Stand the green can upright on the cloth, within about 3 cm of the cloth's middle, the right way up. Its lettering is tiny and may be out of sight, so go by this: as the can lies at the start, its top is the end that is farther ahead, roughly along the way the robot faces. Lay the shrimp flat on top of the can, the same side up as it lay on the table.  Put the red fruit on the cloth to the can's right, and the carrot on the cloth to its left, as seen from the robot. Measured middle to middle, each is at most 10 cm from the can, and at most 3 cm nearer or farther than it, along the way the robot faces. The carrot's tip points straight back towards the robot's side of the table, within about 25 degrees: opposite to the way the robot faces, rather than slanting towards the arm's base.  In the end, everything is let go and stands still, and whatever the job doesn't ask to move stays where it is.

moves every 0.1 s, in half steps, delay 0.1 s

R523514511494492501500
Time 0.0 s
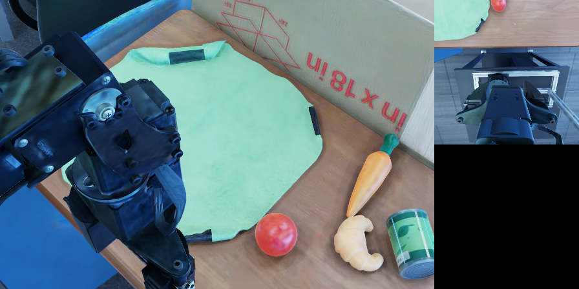C553 R488590288503600497429504571051

R546524524488486503500
R556530532483482506500
R558530530481480506500
R556528531483482508500
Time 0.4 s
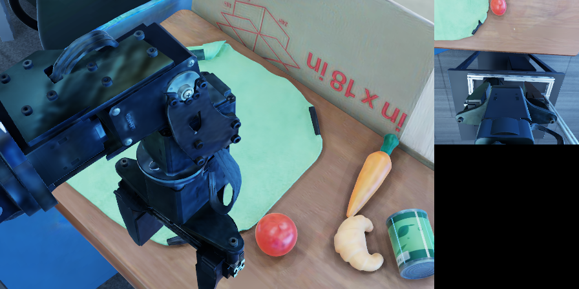C553 R496595293500599490423506563051

R556530531481482508500
R558532530481480506500
R554530529483482506500
R556528531483480506500
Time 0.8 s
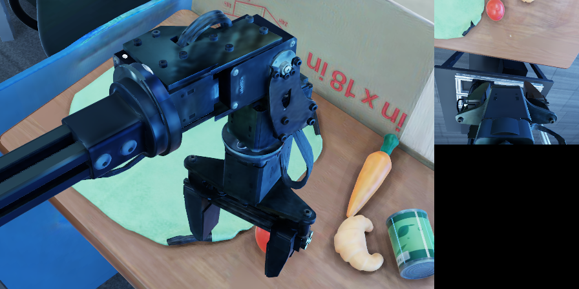C553 R506602298496597477415509552051

R558530532481478506500
R552530529481482506500
R551530528481482508500
R558532530479478509500
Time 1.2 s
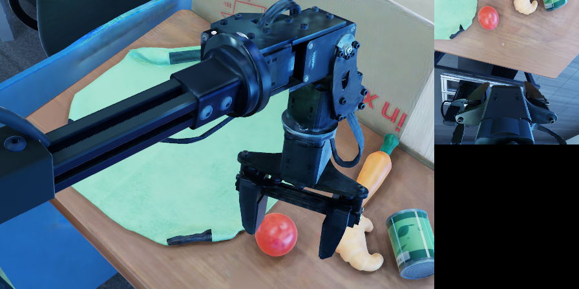C553 R516608303495593465409510539051

R549526526481482508500
R547528526481482508500
R554528529479480509500
R549530528481484508500
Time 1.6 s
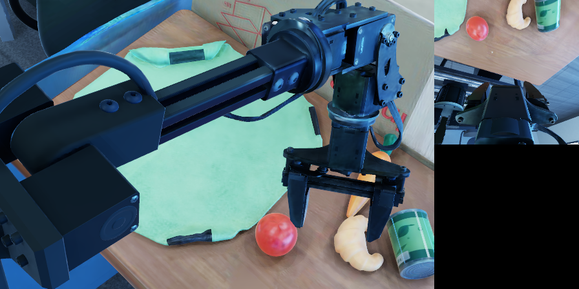C553 R527614309496588453404509525051

R549530528483484506500
R554530529481480508500
R552532529481482508500
R550534530483484506500
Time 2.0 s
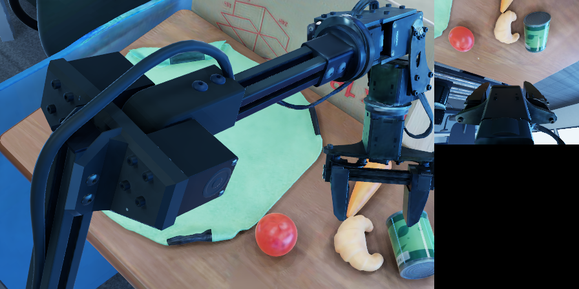C553 R537620314498582442401506512051

R547532526485484505500
R542528523487486505500
R533524519487490505500
R519514512493494504500
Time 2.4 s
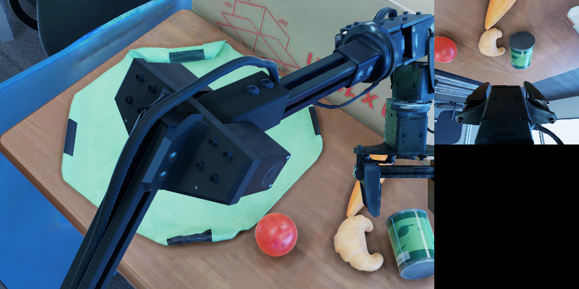C553 R546626319501576435400502501051

R514514509495494503500
R514512509494494501500
R514514507494494501500
R512512506494496501500
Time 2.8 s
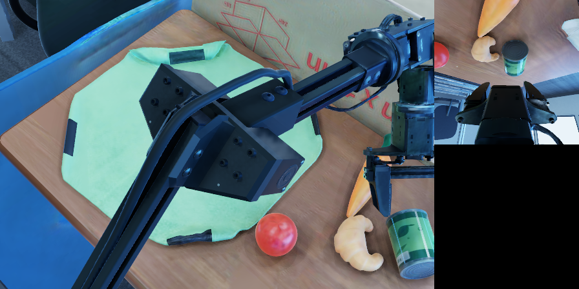C553 R549629320502573432400500497051

R510508506494496501500
R510508506496496501500
R510508506496496501500
R510508506494496501500
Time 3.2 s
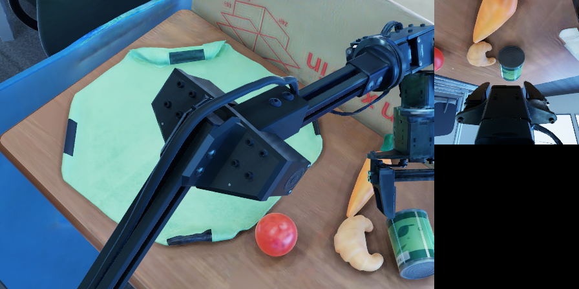C553 R551632321503572430400499495051

R507504505
R503500503
hold
R502496502
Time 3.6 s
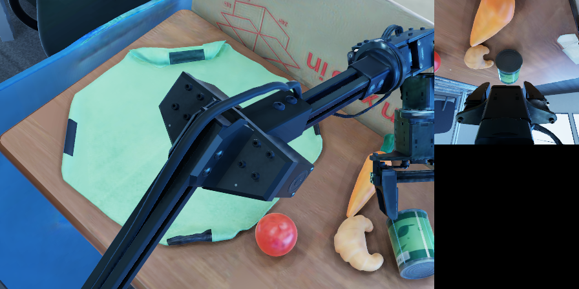C553 R552633322503571429400499494051

R502496502
R502494502
hold
hold
hold
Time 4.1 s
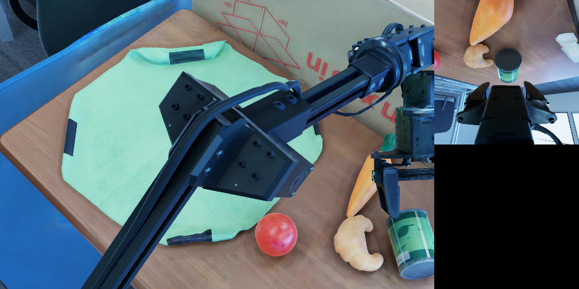C553 R552632322504570429400499493051

hold
R501520496
R504536491502500500500
R504528491
R503526493
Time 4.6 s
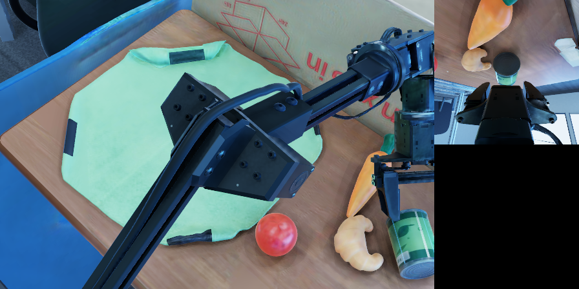C553 R552635322505571429400499491051

R503528495
R501528496
R501520496
R501516496
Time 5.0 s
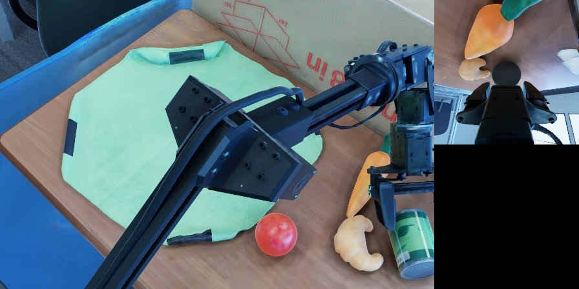C553 R552639322506570429400499491051

R501518496
R501520496503504497500
R502520498
R501518496
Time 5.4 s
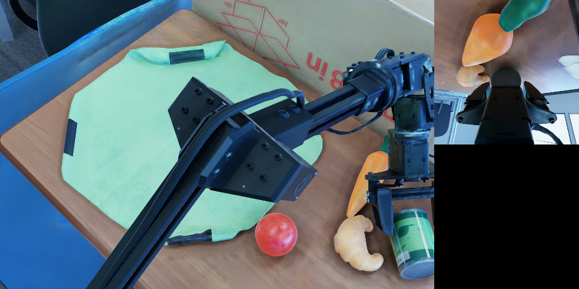C553 R553642322506571429400500491051

R501512496
R501506496
R502504498
R501504496
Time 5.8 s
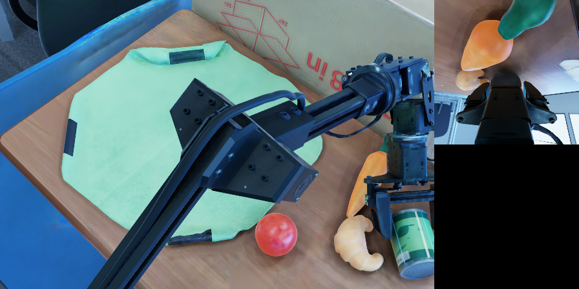C553 R553643322506571429400500491051

R502504498
R502502498
hold
hold
hold
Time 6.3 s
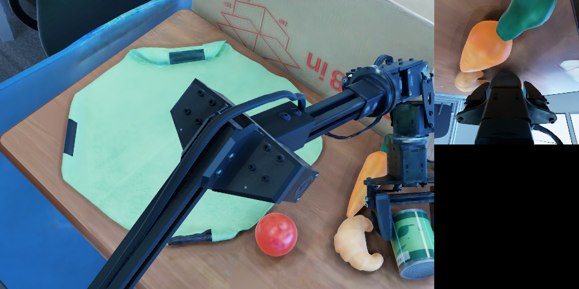C553 R553644322506571429400501492051

hold
hold
R500500500500500500482
R500500500500500500482
R500500500500500500490
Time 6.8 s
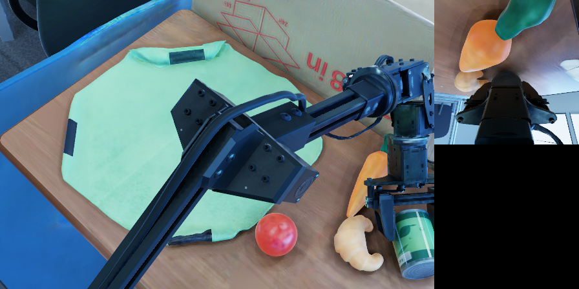C553 R553644322506571429400501492044

R500500500500500500490
R500500500500500502490
R500478502
R500454502498496500490
R491440506513504493490
R482436512530512489490
R467440526536514486490
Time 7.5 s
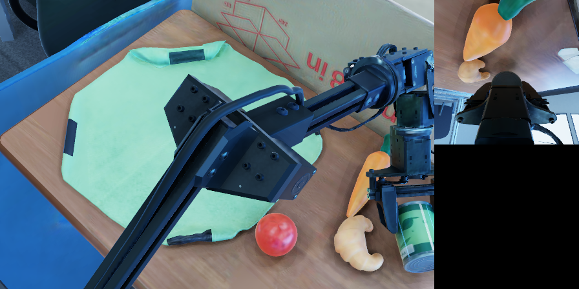C553 R552638322506574433400503494044

R454456535534512486490
R449468536532510489490
R445476539532510489490
R443484537533510491490
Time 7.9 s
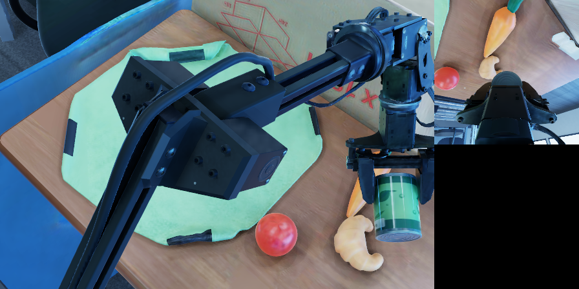C553 R544631327507587452401512508044

R442488535533510491490
R446490535532510489490
R446490535532510489490
R444492535532510489490
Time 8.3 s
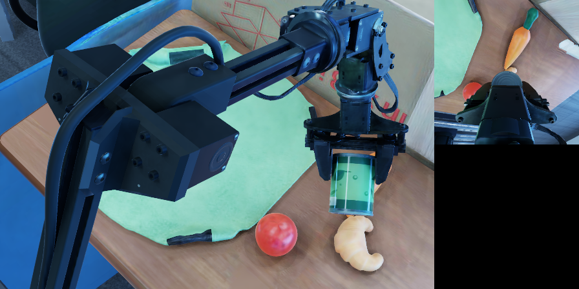C553 R535631333511595472404517522044

R444492533532510489490
R446494533533510491490
R446494533533510491490
R446492533532508489490
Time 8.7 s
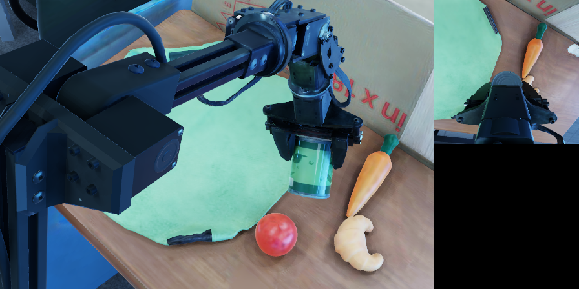C553 R525631339518598494408519536044

R444492533532508489490
R444492533532508489490
R445494531530506487490
R445494531530506487490
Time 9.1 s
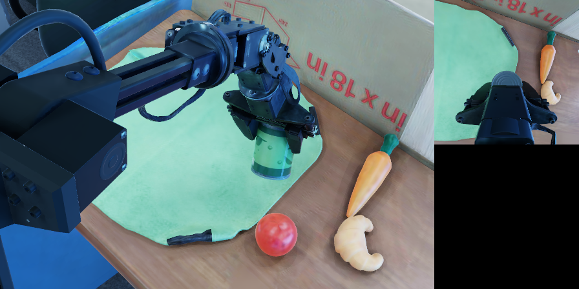C553 R516631346526595515415515550044

R443494531532506487490
R439496532532506489490
R438498532530506489490
R438504532526504490490
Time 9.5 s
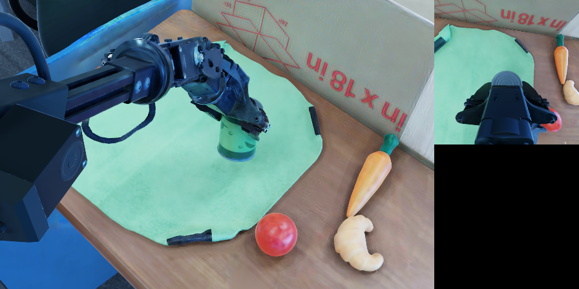C553 R506631352537587533422509562044

R439510530523502491490
R453508521515500493490
R463512517511498493490
R469514515513502493490
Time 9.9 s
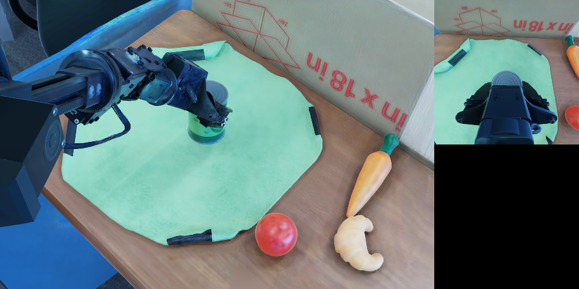C553 R498631357545577545427503568044

R470516511511500493490
R474514510507500494490
R480510504
R490508502
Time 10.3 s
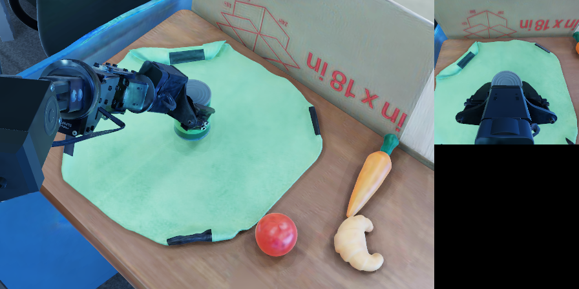C553 R493634360548572550429498570044

R494510501
R496514501
R496512499500496498490
R494510499
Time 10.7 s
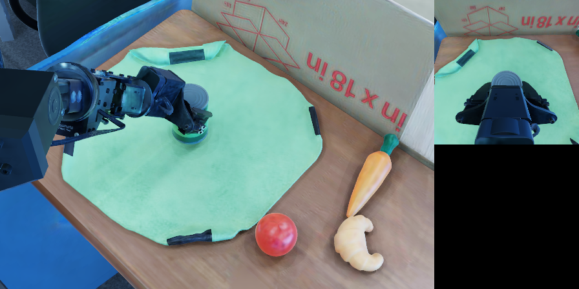C553 R493636360548572550429499570044

R494510499
R496506501
R496502501
R496498501
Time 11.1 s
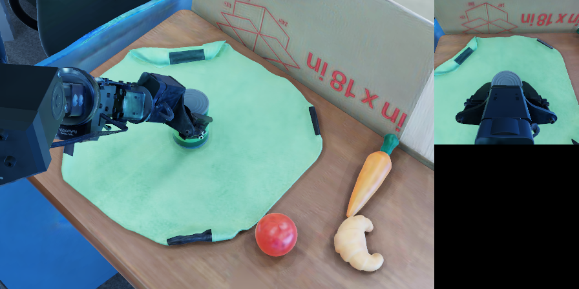C553 R493637360548572550429499570044

R496498501
R496500501
R496500501
hold
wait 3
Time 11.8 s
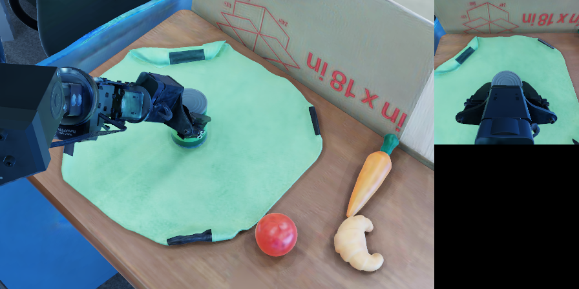C553 R493637360548572550428499570044

hold
R500500500500500500514
R500500500500500500508
R500500500500500500505
hold
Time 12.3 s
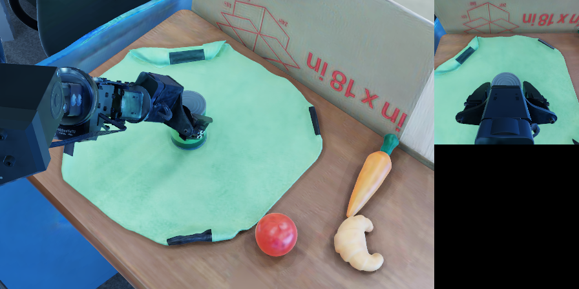C553 R493637360548572551428499570050

hold
hold
R503472503502502500500
R508444507506504499500
R507432505506504501500
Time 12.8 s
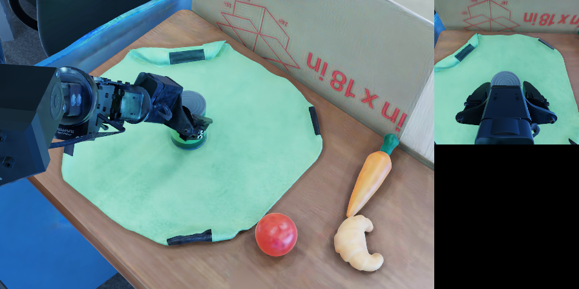C553 R493637359548573549427502568050

R504432501504504501500
R532448497499502506500
R559466489491498514500
R580488480487502517500
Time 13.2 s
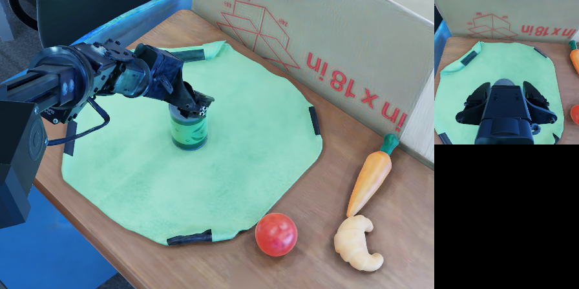C553 R494628358545576547425504566050

R585502479485504516500
R573510480485504516500
R571512480485504516500
R576516475480502519500
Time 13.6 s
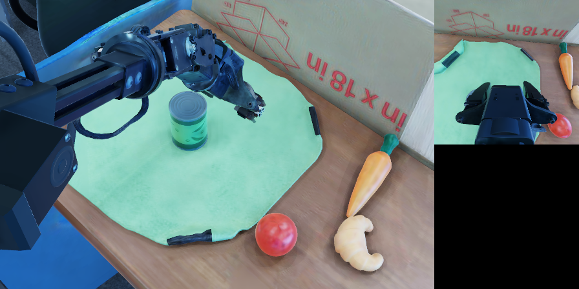C553 R507627355534585539422503562050

R562510482485504514500
R564510482487504513500
R567514481482498518500
R560510483487502515500
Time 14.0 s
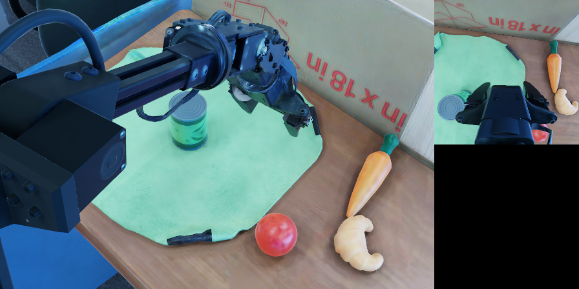C553 R519630352524593527420503559050

R561512480487502515500
R565514479482498518500
R558512485487500513500
R556514483489502513500
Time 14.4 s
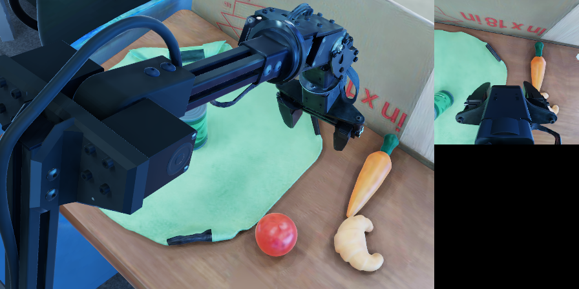C553 R530632348514598515418503557050

R554514484489500513500
R550516485490500510500
R542514485492500510500
R525506490495502507500
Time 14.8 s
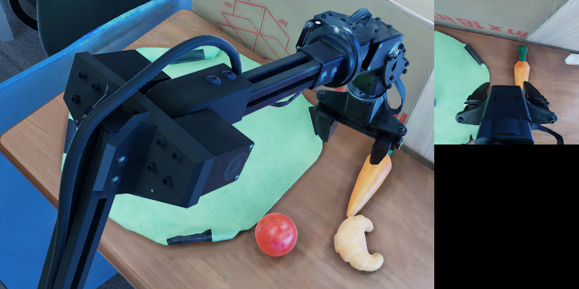C553 R539635345506600506417502555050

R519508494497502505500
R519510494497500503500
R519510492497500503500
R517508492497500505500
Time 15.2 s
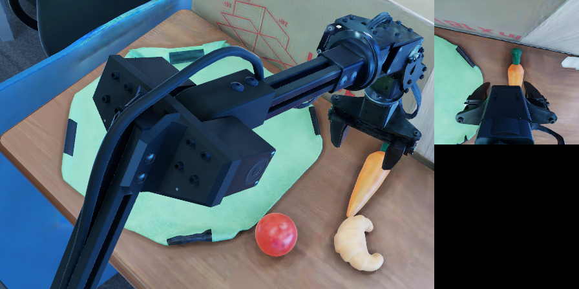C553 R542637345503600503416501555050

R519508492497500505500
R517508492497500503500
R517508492497500503500
R513506493
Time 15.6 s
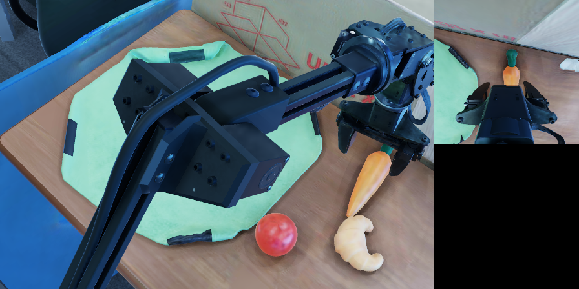C553 R544639344500600500416500554050

R509502496
R507500494
R505498497
R505498495
R505498495
R505498497
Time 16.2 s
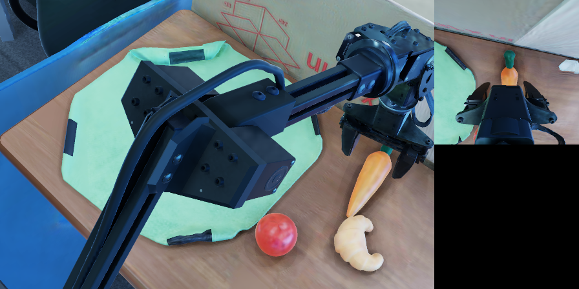C553 R545640344500600500416500554050

R504498499
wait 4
R498514498
R497524497
R499526496498500502500
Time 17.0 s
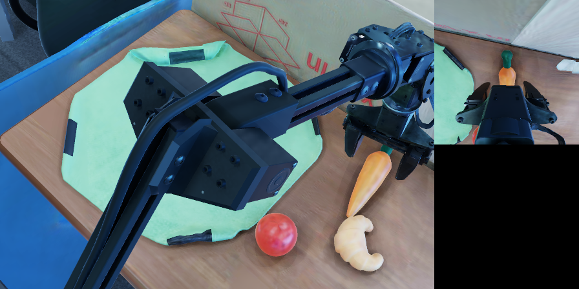C553 R546640344500600500416500554050

R502522498
R500518500
R500516500
R500518500
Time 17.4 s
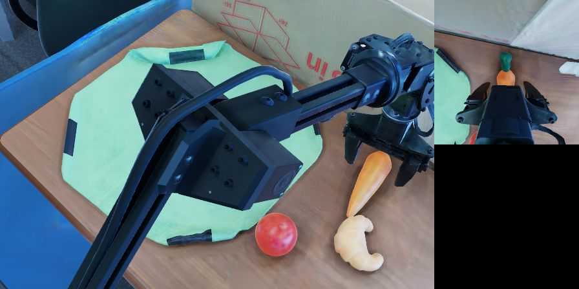C553 R546643343500600499416500554050

R500518500
R500518500
R500512500
R500506500
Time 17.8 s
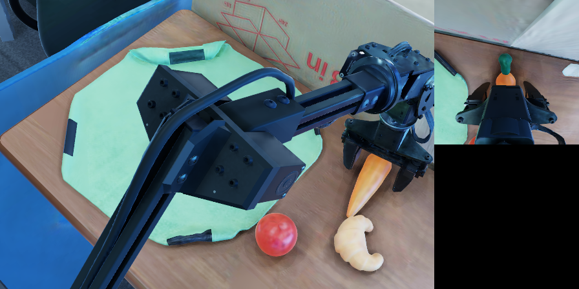C553 R546646343499600499416500554050

R500504500
hold
hold
R500502500500500500469
R500502500500502500469
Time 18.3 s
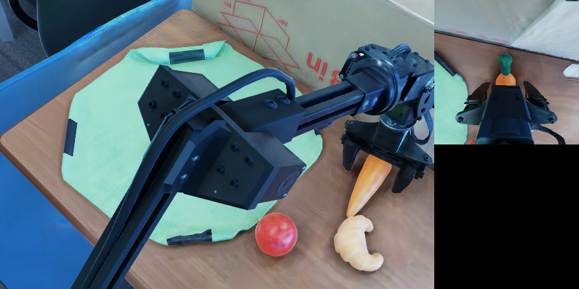C553 R546646343499600499416500554043

R500502500500500500482
R500500500500500500492
R500500500500500500493
R500502500500502500493
R503474503502500498490
R505448505
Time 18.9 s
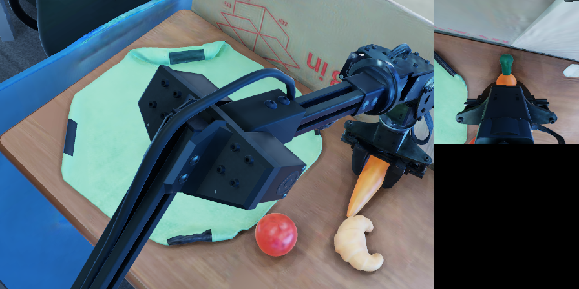C553 R546647343499600499416500554026

R479444515
R451452521502504500490
R453460521
R443470527498500500504
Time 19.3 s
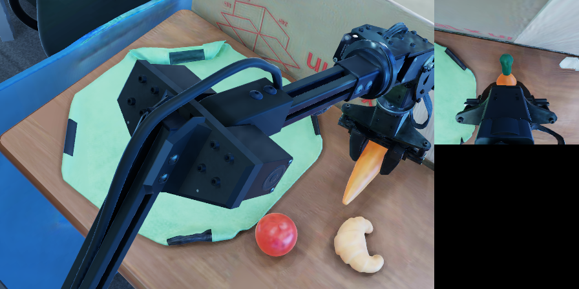C553 R543639345500600500417500556026

R433472529
R427468533500500500490
R454474525
R454476523502500500504
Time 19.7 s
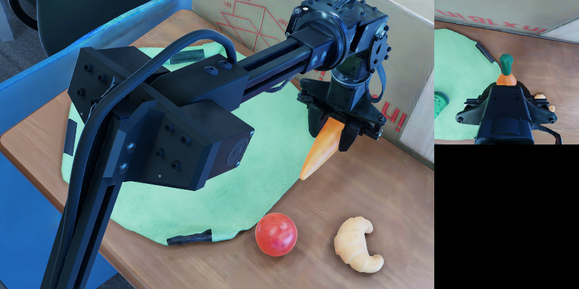C553 R532635350499600499418500557026

R438476524500504500500
R429472530500504498490
R450478525
R450480523500498500504
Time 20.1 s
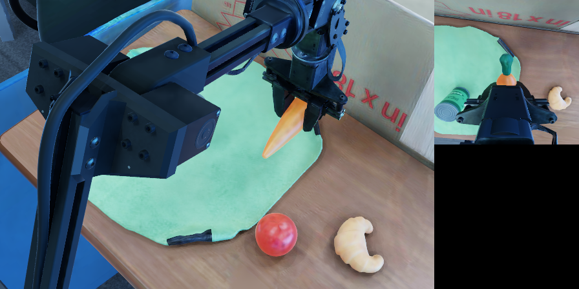C553 R522632354500600500420500560026

R438476524
R428472528500502500490
R448480522
R452478523502500500504
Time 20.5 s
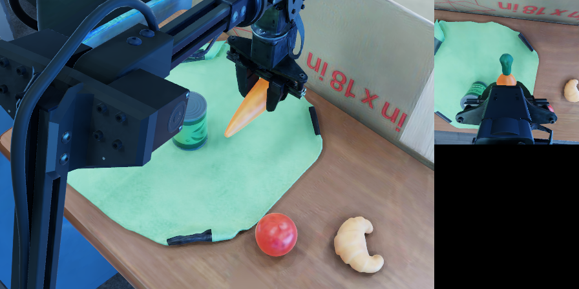C553 R512629358500600500421500561026

R443472527
R434466533504502499490
R448474526
R448478522502500500504
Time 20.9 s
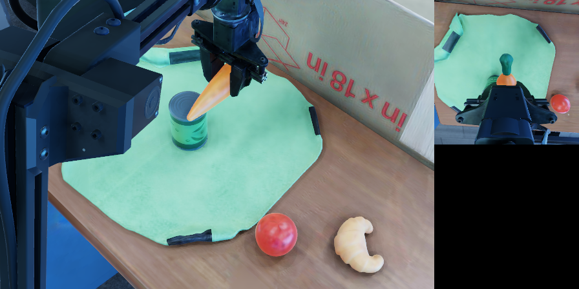C553 R502627362499600498423500563026

R436476527500504498500
R427474531500502500490
R448480522
R451500521500500500504
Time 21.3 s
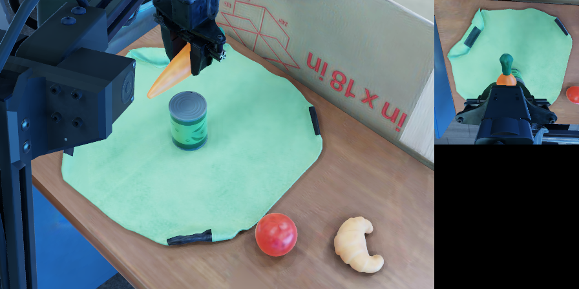C553 R491623367499600499424500565026

R442516525
R431520530502502500490
R449516520
R468532511500498500504
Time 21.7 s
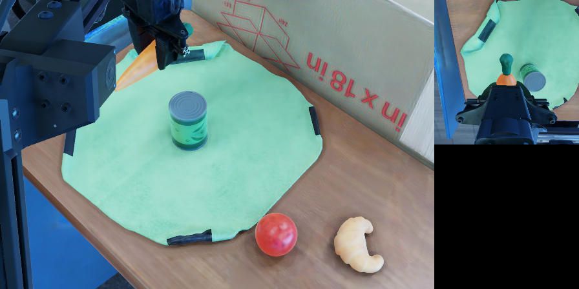C553 R482626370499600498426501568026

R477552507498502500500
R478562501496504501490
R477546499
R484538500498500500504
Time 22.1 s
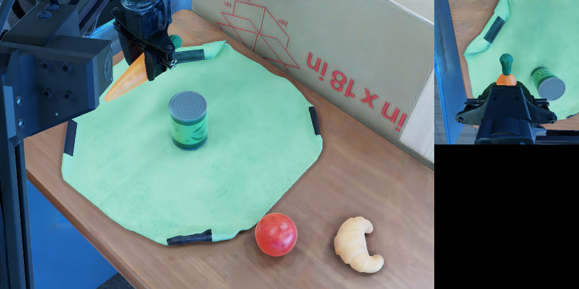C553 R479634373500600500427500569026

R490532502
R494532499498502498490
R493526497
R492520500498502500504
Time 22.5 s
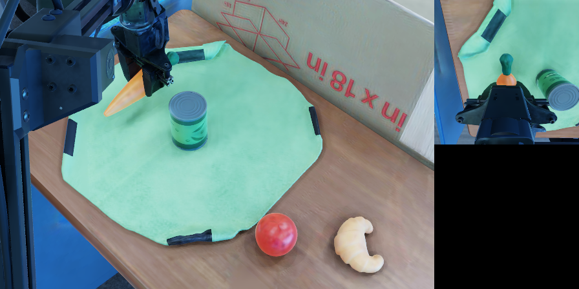C553 R478640373500600500428500569026

R492516500
R492516502500500500490
R494514501
R494510499500500500504
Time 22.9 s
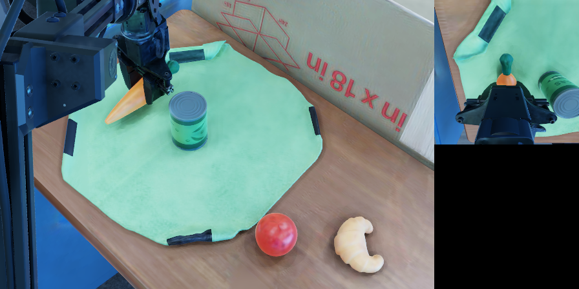C553 R478644373500600499428500570026

R492508500
R492508502500500500490
R494506501
R494502501500500500504
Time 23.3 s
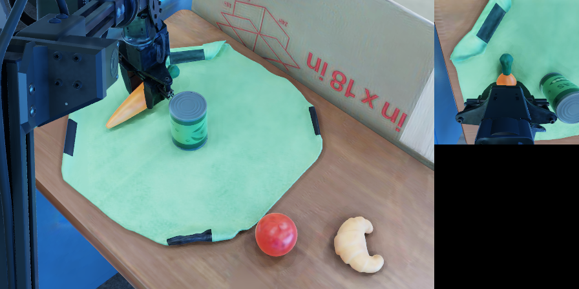C553 R478646372500600499428500570026

R492498502
R492498500500500500490
R494498501
R494498501500500500504
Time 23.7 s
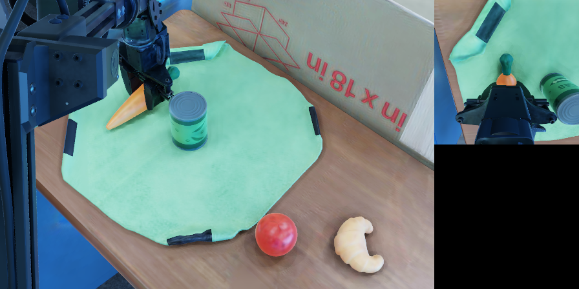C553 R478646372500600499429501570026

R494498501
R496500501500500500490
hold
R498500500500500500504
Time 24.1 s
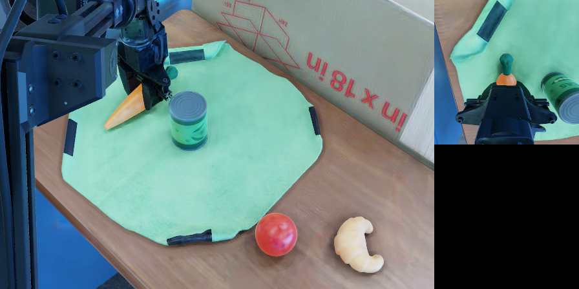C553 R477646372500600499429501570026

hold
R500500500500500500490
R500500500500500500525
R500500500500500500526
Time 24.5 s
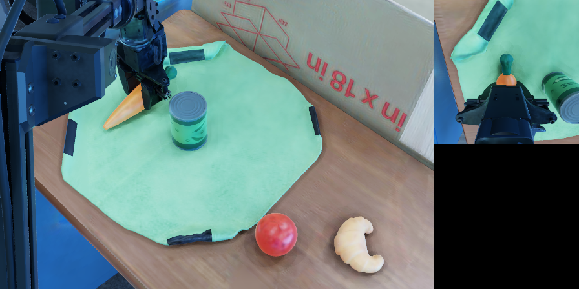C553 R477646373500600499428501570030

R500500500500500500517
hold
hold
hold
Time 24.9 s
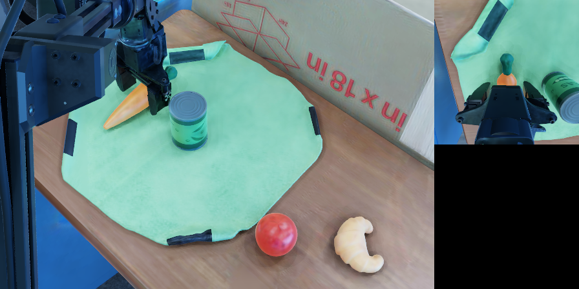C553 R477646373500600499428501570050

hold
R501464504502500500500
R502426508504500499500
R510416500504494499500
R518412496506490499500
R528434471502486500500
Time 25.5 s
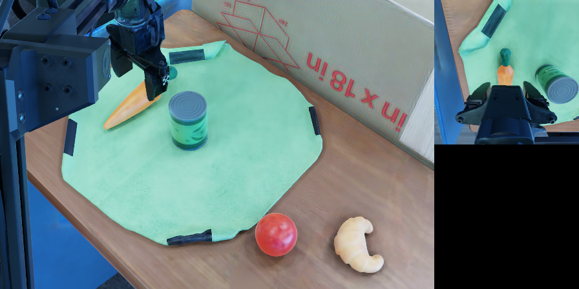C553 R477636371499600497427501568050

R537452453500486500500
R541460452500490500500
R546478447500490500500
R549488444502488500500
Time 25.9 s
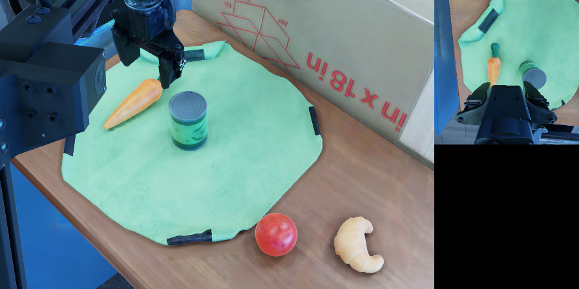C553 R482627365499600499420500560050

R547490446502490500500
R550494448502490500500
R551498444502486500500
R547500444502488500500
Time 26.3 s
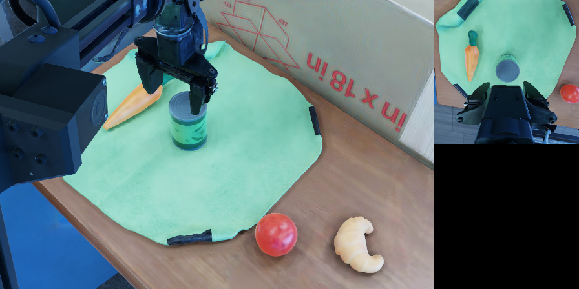C553 R491626354499600498414500551050

R547498444502490500500
R549500442502488500500
R547500444502490500500
R549502442502490500500
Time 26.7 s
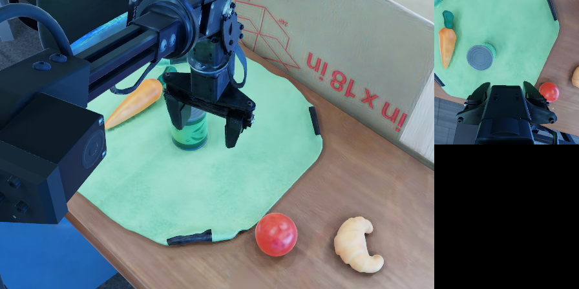C553 R499627343499600499409500541050

R550502440502488500500
R547502444502492498500
R544508447502494498500
R538512451500492500500
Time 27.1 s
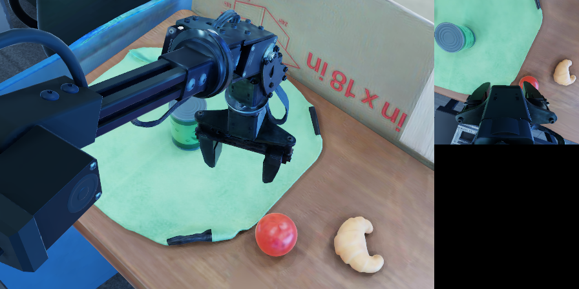C553 R508629333500600499405500533050

R534512458500494500500
R529508465502496500500
R519512475500496500500
R513516483
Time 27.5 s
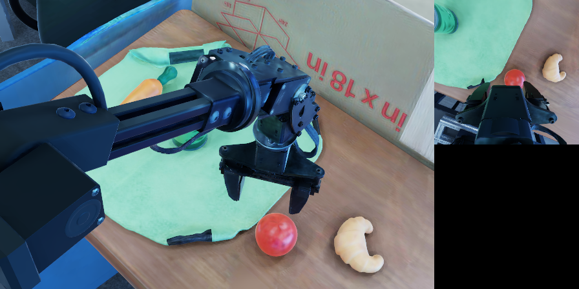C553 R513631326499600499404500527050

R510516488500498500500
R510514488
R508514488500496500500
R508516488
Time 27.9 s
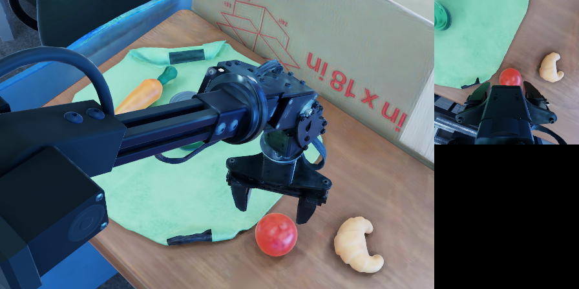C553 R515633324500600500403500526050

R506516490
R506512490498498500500
R504508491
R503504493
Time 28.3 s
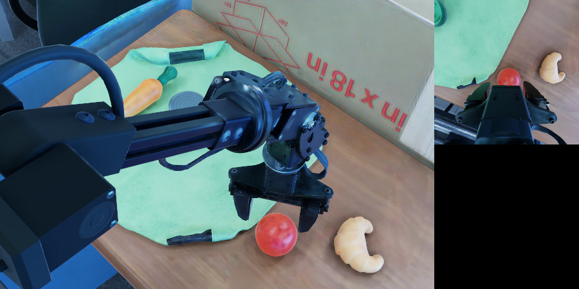C553 R515635323500600499403500525050

R503502495
R503502495
R503502495
R503502495
R503502497
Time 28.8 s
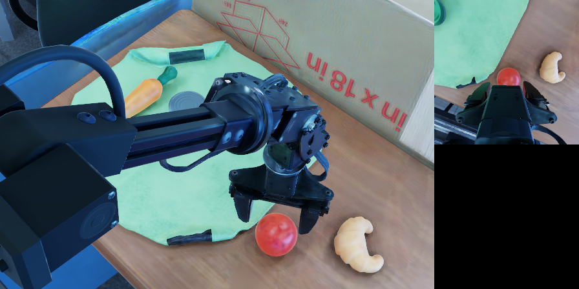C553 R516636323500600499403500525050

hold
hold
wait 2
R502516498
R502528498
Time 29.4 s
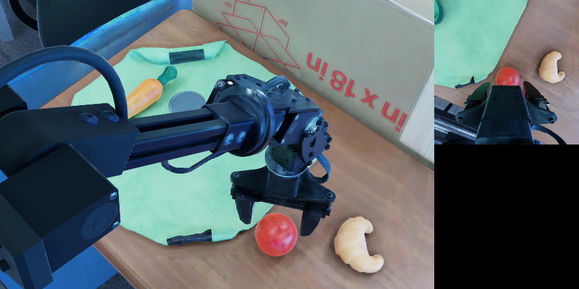C553 R516636322500600500403500524050

R501528496
R502516498
R500514498
R500514500
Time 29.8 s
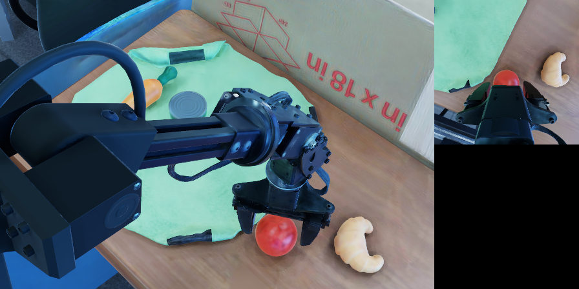C553 R516641322500600499403500524050

R498516498
R498514500
R500514500
R500516498
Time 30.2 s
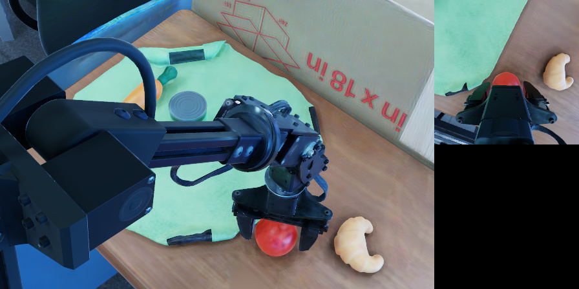C553 R516644322500600499403500524050

R498510498
hold
hold
hold
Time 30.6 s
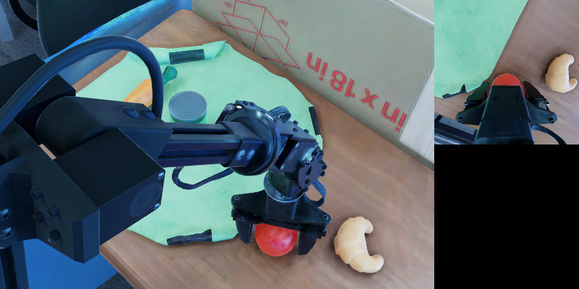C553 R516645322500600499403500524050

hold
R500500502500500502484
R500500502500500502484
R502498500500500500490
R500500498500500500491
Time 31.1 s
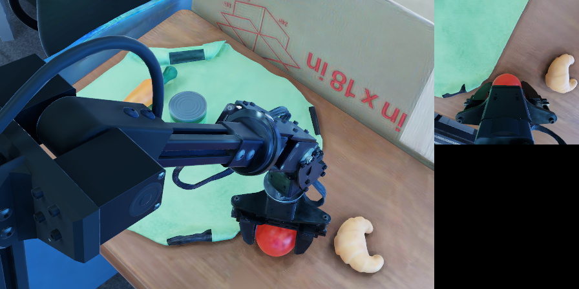C553 R516646322500600499403500524043

R500500502500500500492
R502500500500500500492
R505476503502500498490
R508454507
R492456528
R482458555505502497490
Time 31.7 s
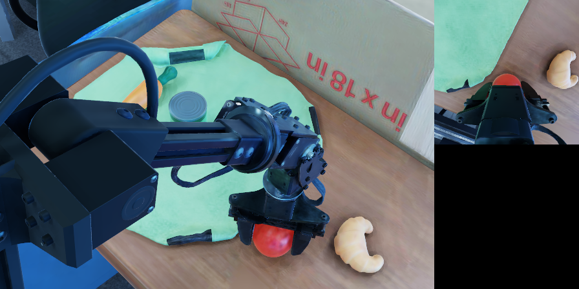C553 R516643321498600497403499524042

R478472550
R473488555
R469498564500498500490
R466500569
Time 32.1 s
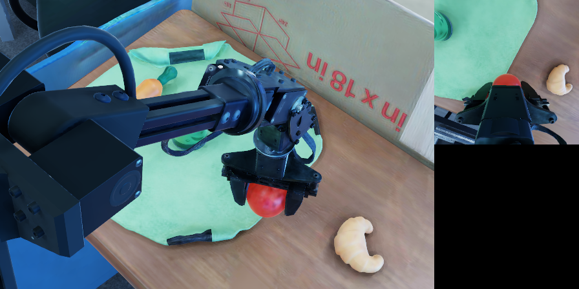C553 R513638331500600500403500526042

R473506545
R479512535
R483516535
R483516533
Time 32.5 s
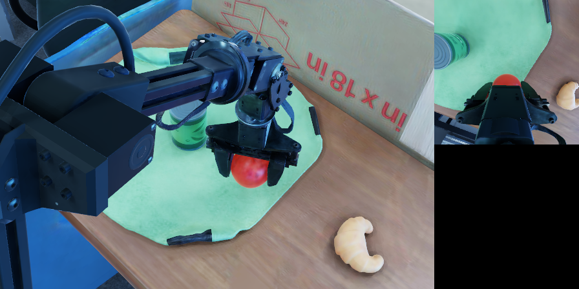C553 R509639340500600499403500525042

R484514528
R488508519
R492508510
R493512504
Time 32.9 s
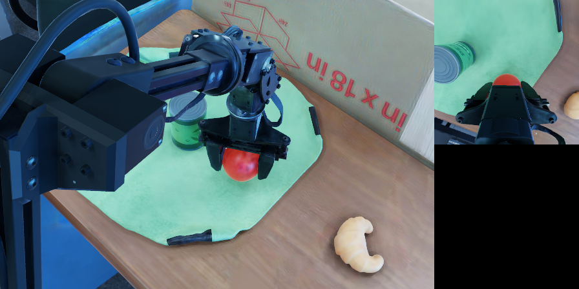C553 R507642343499600498403500524042

R492514502
R492514500
R494510501
R492510500498500500490
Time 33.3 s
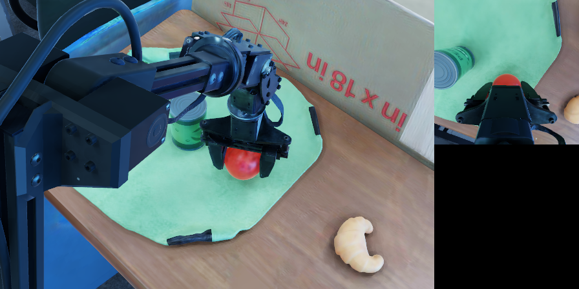C553 R508643344500600500403500524042

R492512500
R494508501
R493504504
R495500503
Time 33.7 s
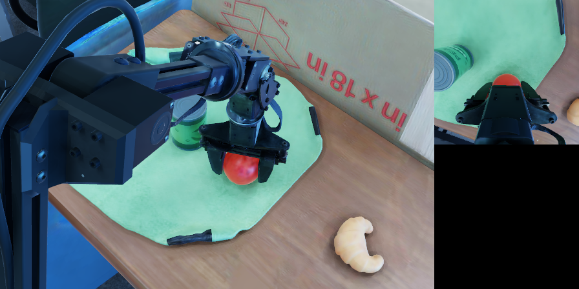C553 R508645344500600499403500524042

R495500503
R495500503
R495500503
R497500503
R497500503
hold
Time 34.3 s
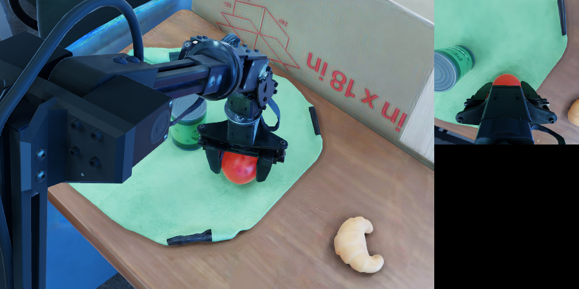C553 R507645344500600499403500524042

hold
hold
hold
R500500500500500500514
R500500500500500500510
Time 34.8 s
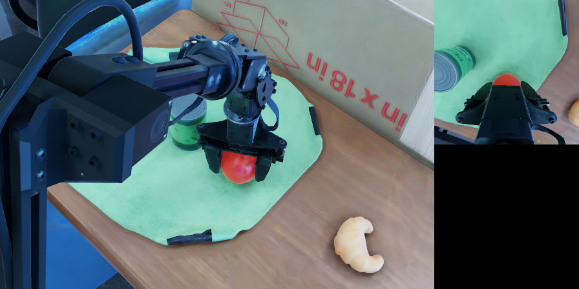C553 R507645344500600499403500524043

R500500500500500500507
hold
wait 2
R503472503502500500500
R506444509504500499500
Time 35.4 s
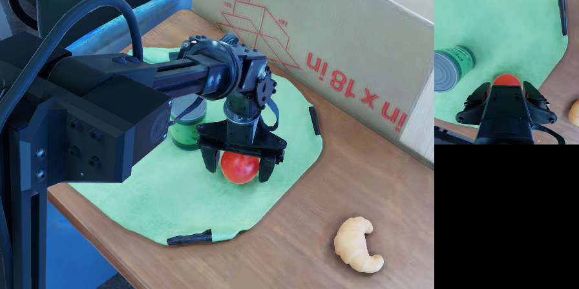C553 R507645344500600499403500524050

R505436505
R505434505
R528452486503494497500
R550470466502488498500
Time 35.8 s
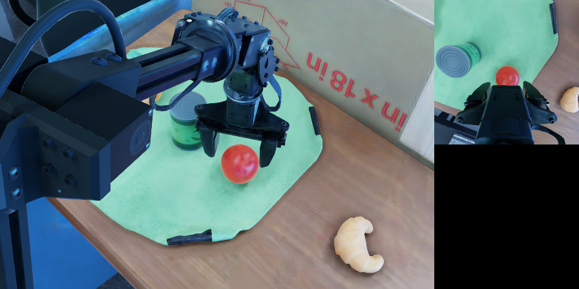C553 R507636344499600499403500523050

R547482463500494500500
R554496459500496500500
R560504456500490500500
R565510453500490500500
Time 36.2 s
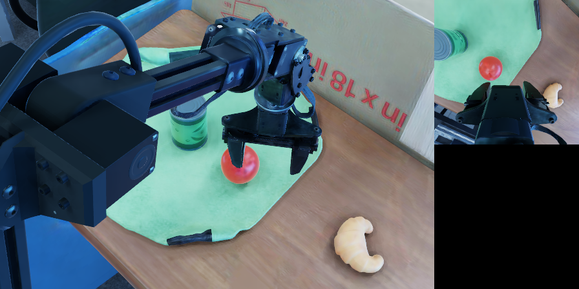C553 R515634338499600499401500514050

R547508465
R547510465500496500500
R551512462500490500500
R551512460500494500500
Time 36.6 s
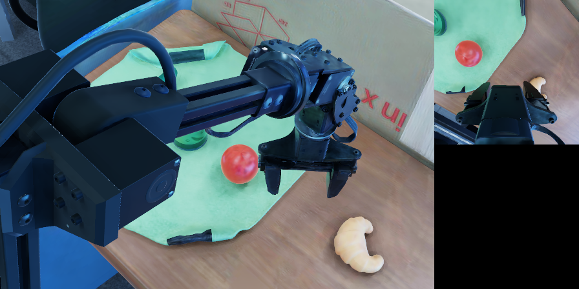C553 R524635331499600499400499507050

R544510466500496500500
R530506477
R523508485502498498500
R521512485502496498500
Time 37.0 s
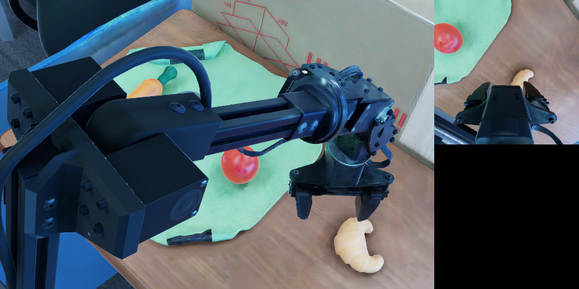C553 R531637326499600499400499503050

R521512485
R517510484498498500500
R515510486
R516508488500496500500
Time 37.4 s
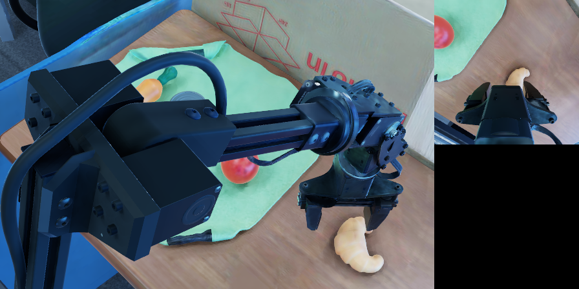C553 R533639324499600499400499501050

R518508488
R518506488
R512504491
R509500494
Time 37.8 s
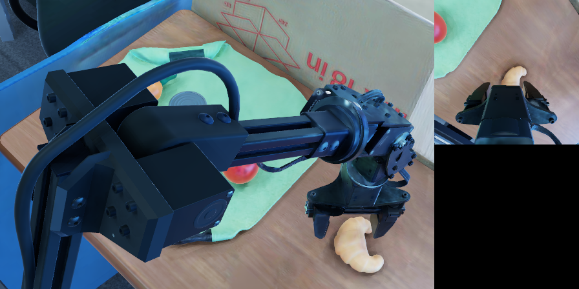C553 R535641322499600499400499500050

R507500496
R507500496
R507500494
R507500494
R505498497
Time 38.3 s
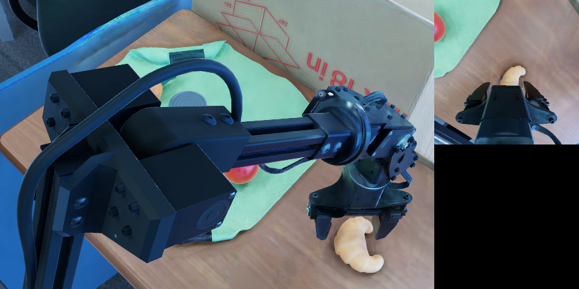C553 R535641322499600499400499500050

hold
hold
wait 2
R497510497
R497518495
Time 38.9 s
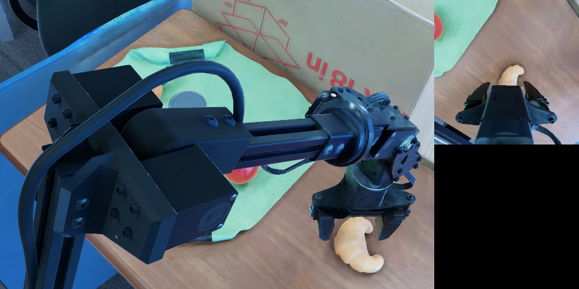C553 R536641322500600499400500500050

R497518495498500502500
R497514495
R497514497
R498516498
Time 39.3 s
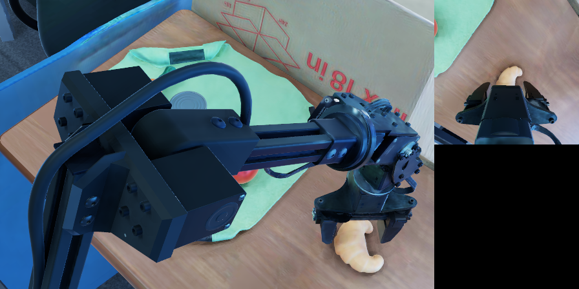C553 R537643322500600500400500500050

R495518497
R495514497
R495508497
R498504498
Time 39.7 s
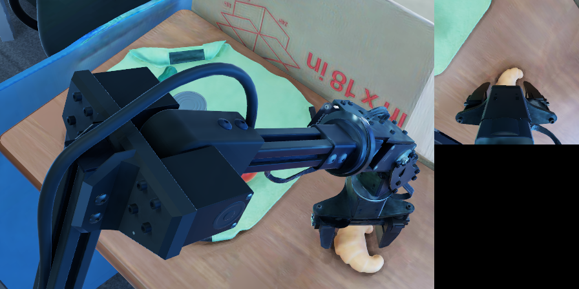C553 R537645322500600500400500500050

R498504498
R498502498
hold
R498502498
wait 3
R498502498500500502474
R500500500500500502474
R500500500500500500486
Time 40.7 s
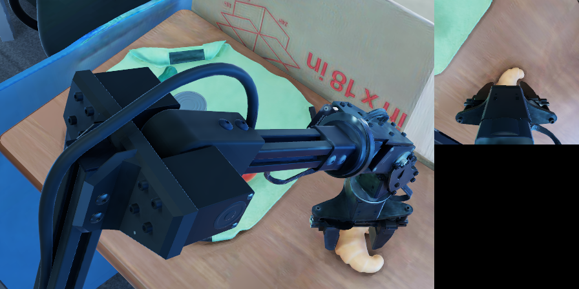C553 R537645322500600499400500499036

R498500500500500500491
R500500500500500500491
R500500500500500500491
R505476503502500498490
R510450506
R484450518
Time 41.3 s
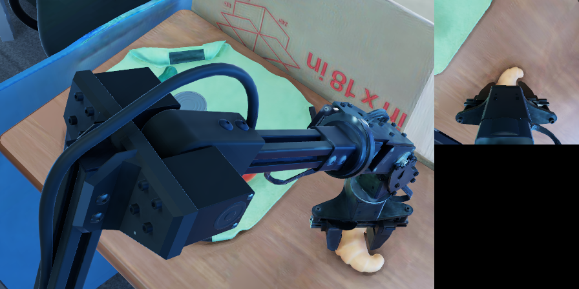C553 R536645321499600498400499499034

R462450533502502498490
R469468527
R460476533
R449476540500502500490
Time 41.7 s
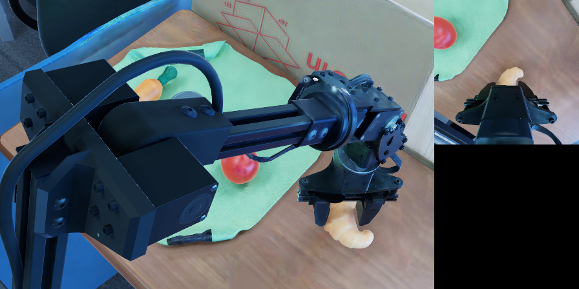C553 R532638325500600499400500501034

R448474540
R444476545500498500490
R443474548500500500490
R447476547
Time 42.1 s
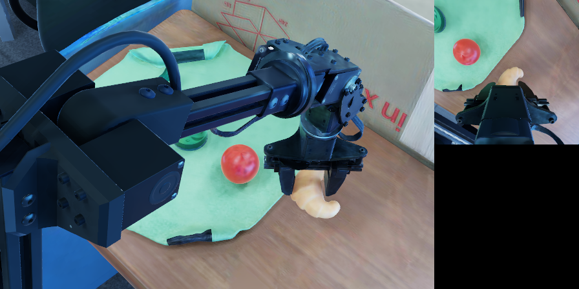C553 R523634333499600499400499504034

R447474549502500498490
R446472551
R447472549503498497490
R445474549503500497490
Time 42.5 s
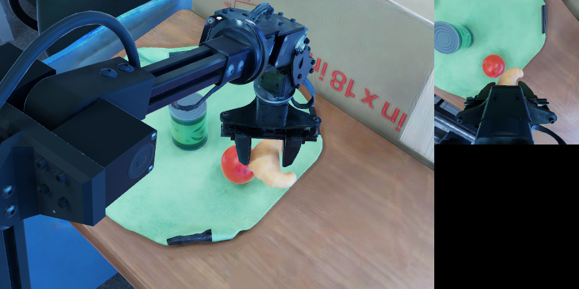C553 R512631340499600498400499506034

R441476548
R444480545500498500490
R443484546
R443486546500500500490
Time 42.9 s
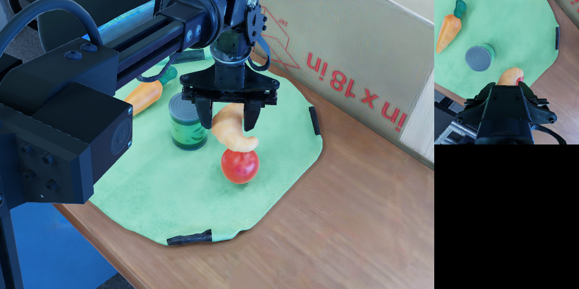C553 R503627349499600499400500508034

R448488540
R456498534
R465506528502500500490
R470506523
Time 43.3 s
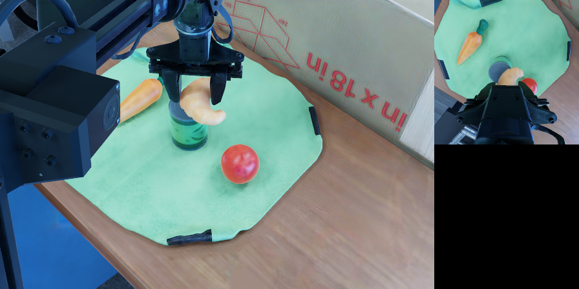C553 R494626356499600499400500508034

R477502517
R486506509
R490510502
R494514499498500500490
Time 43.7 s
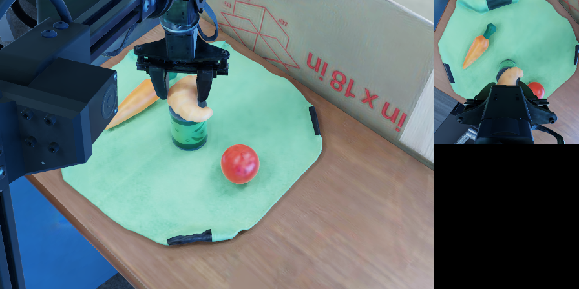C553 R491627358500600499400500508034

R494512501
R494512501
R494510501
R494510501
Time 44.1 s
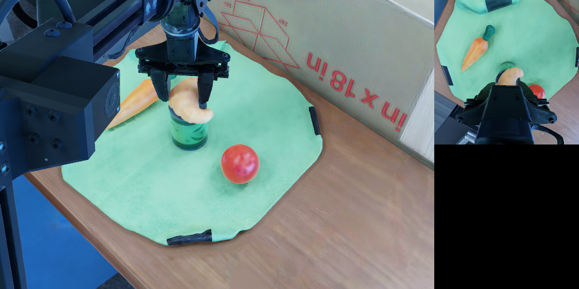C553 R491629358500600499400500508034

R495506503
R494502501
R495500503
R494500501
R494500501
R495500503
R494500501
R496500501
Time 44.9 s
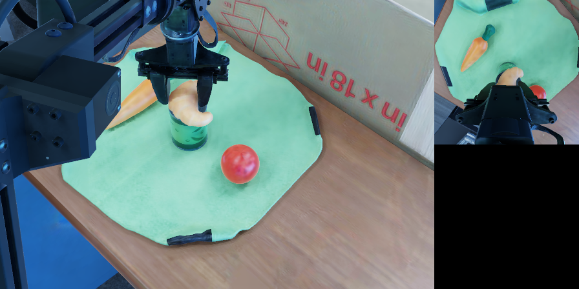C553 R491630358500600499400500508034

hold
hold
hold
R500500500500500500518
R500500500500502500518
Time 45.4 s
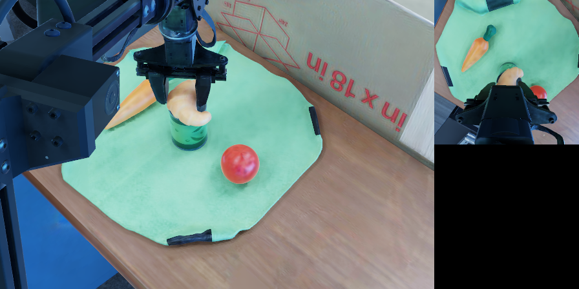C553 R491630359500600499400500508036

R500500500500500500512
hold
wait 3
R502476502
R505452503504498499500
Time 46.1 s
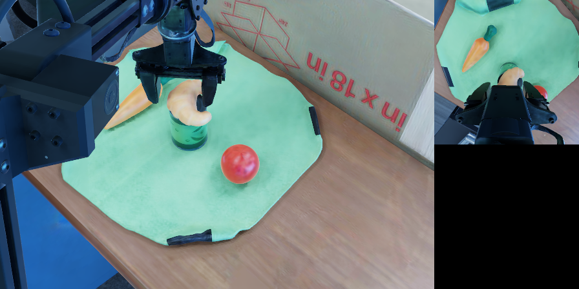C553 R491630359500600499400500508050

R502436502
R502426502
R488422484
R472424467500500500500
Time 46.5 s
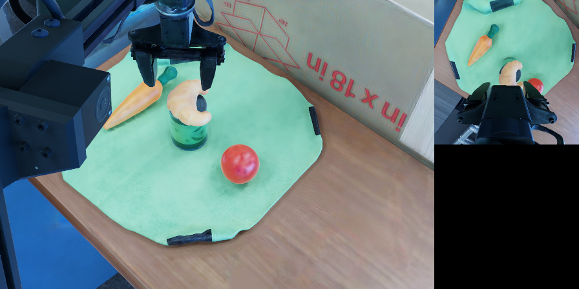C553 R490621357499600498400499508050

R478450476
R490478494
R500492498
R500496498
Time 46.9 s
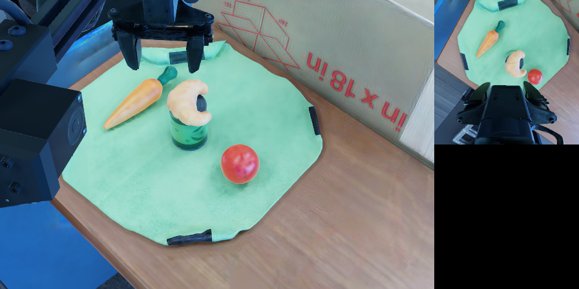C553 R487612355499600499400499507050

R500496498
R500496498
hold
hold
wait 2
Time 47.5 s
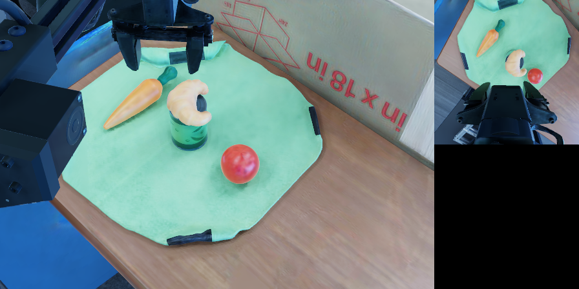C553 R487612354499600499400499507050

hold
hold
hold
hold
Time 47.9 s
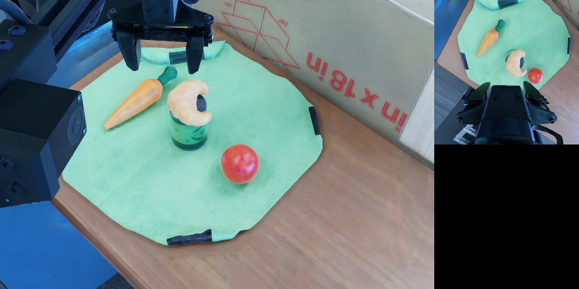C553 R487612354499600499400499508050

hold
hold
hold
hold
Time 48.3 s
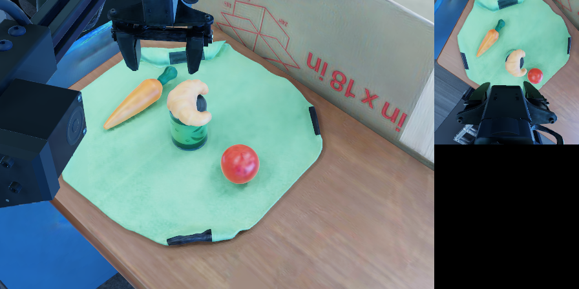C553 R487612354499600499400499508050

hold
hold
hold
hold
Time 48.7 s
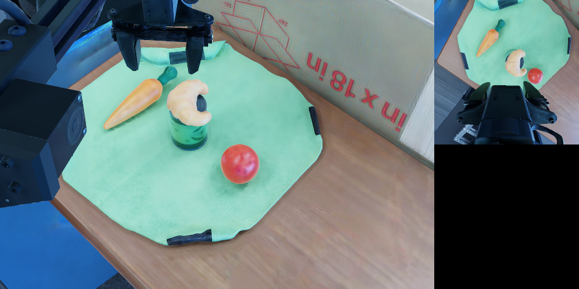C553 R487612354499600499400499508050

done
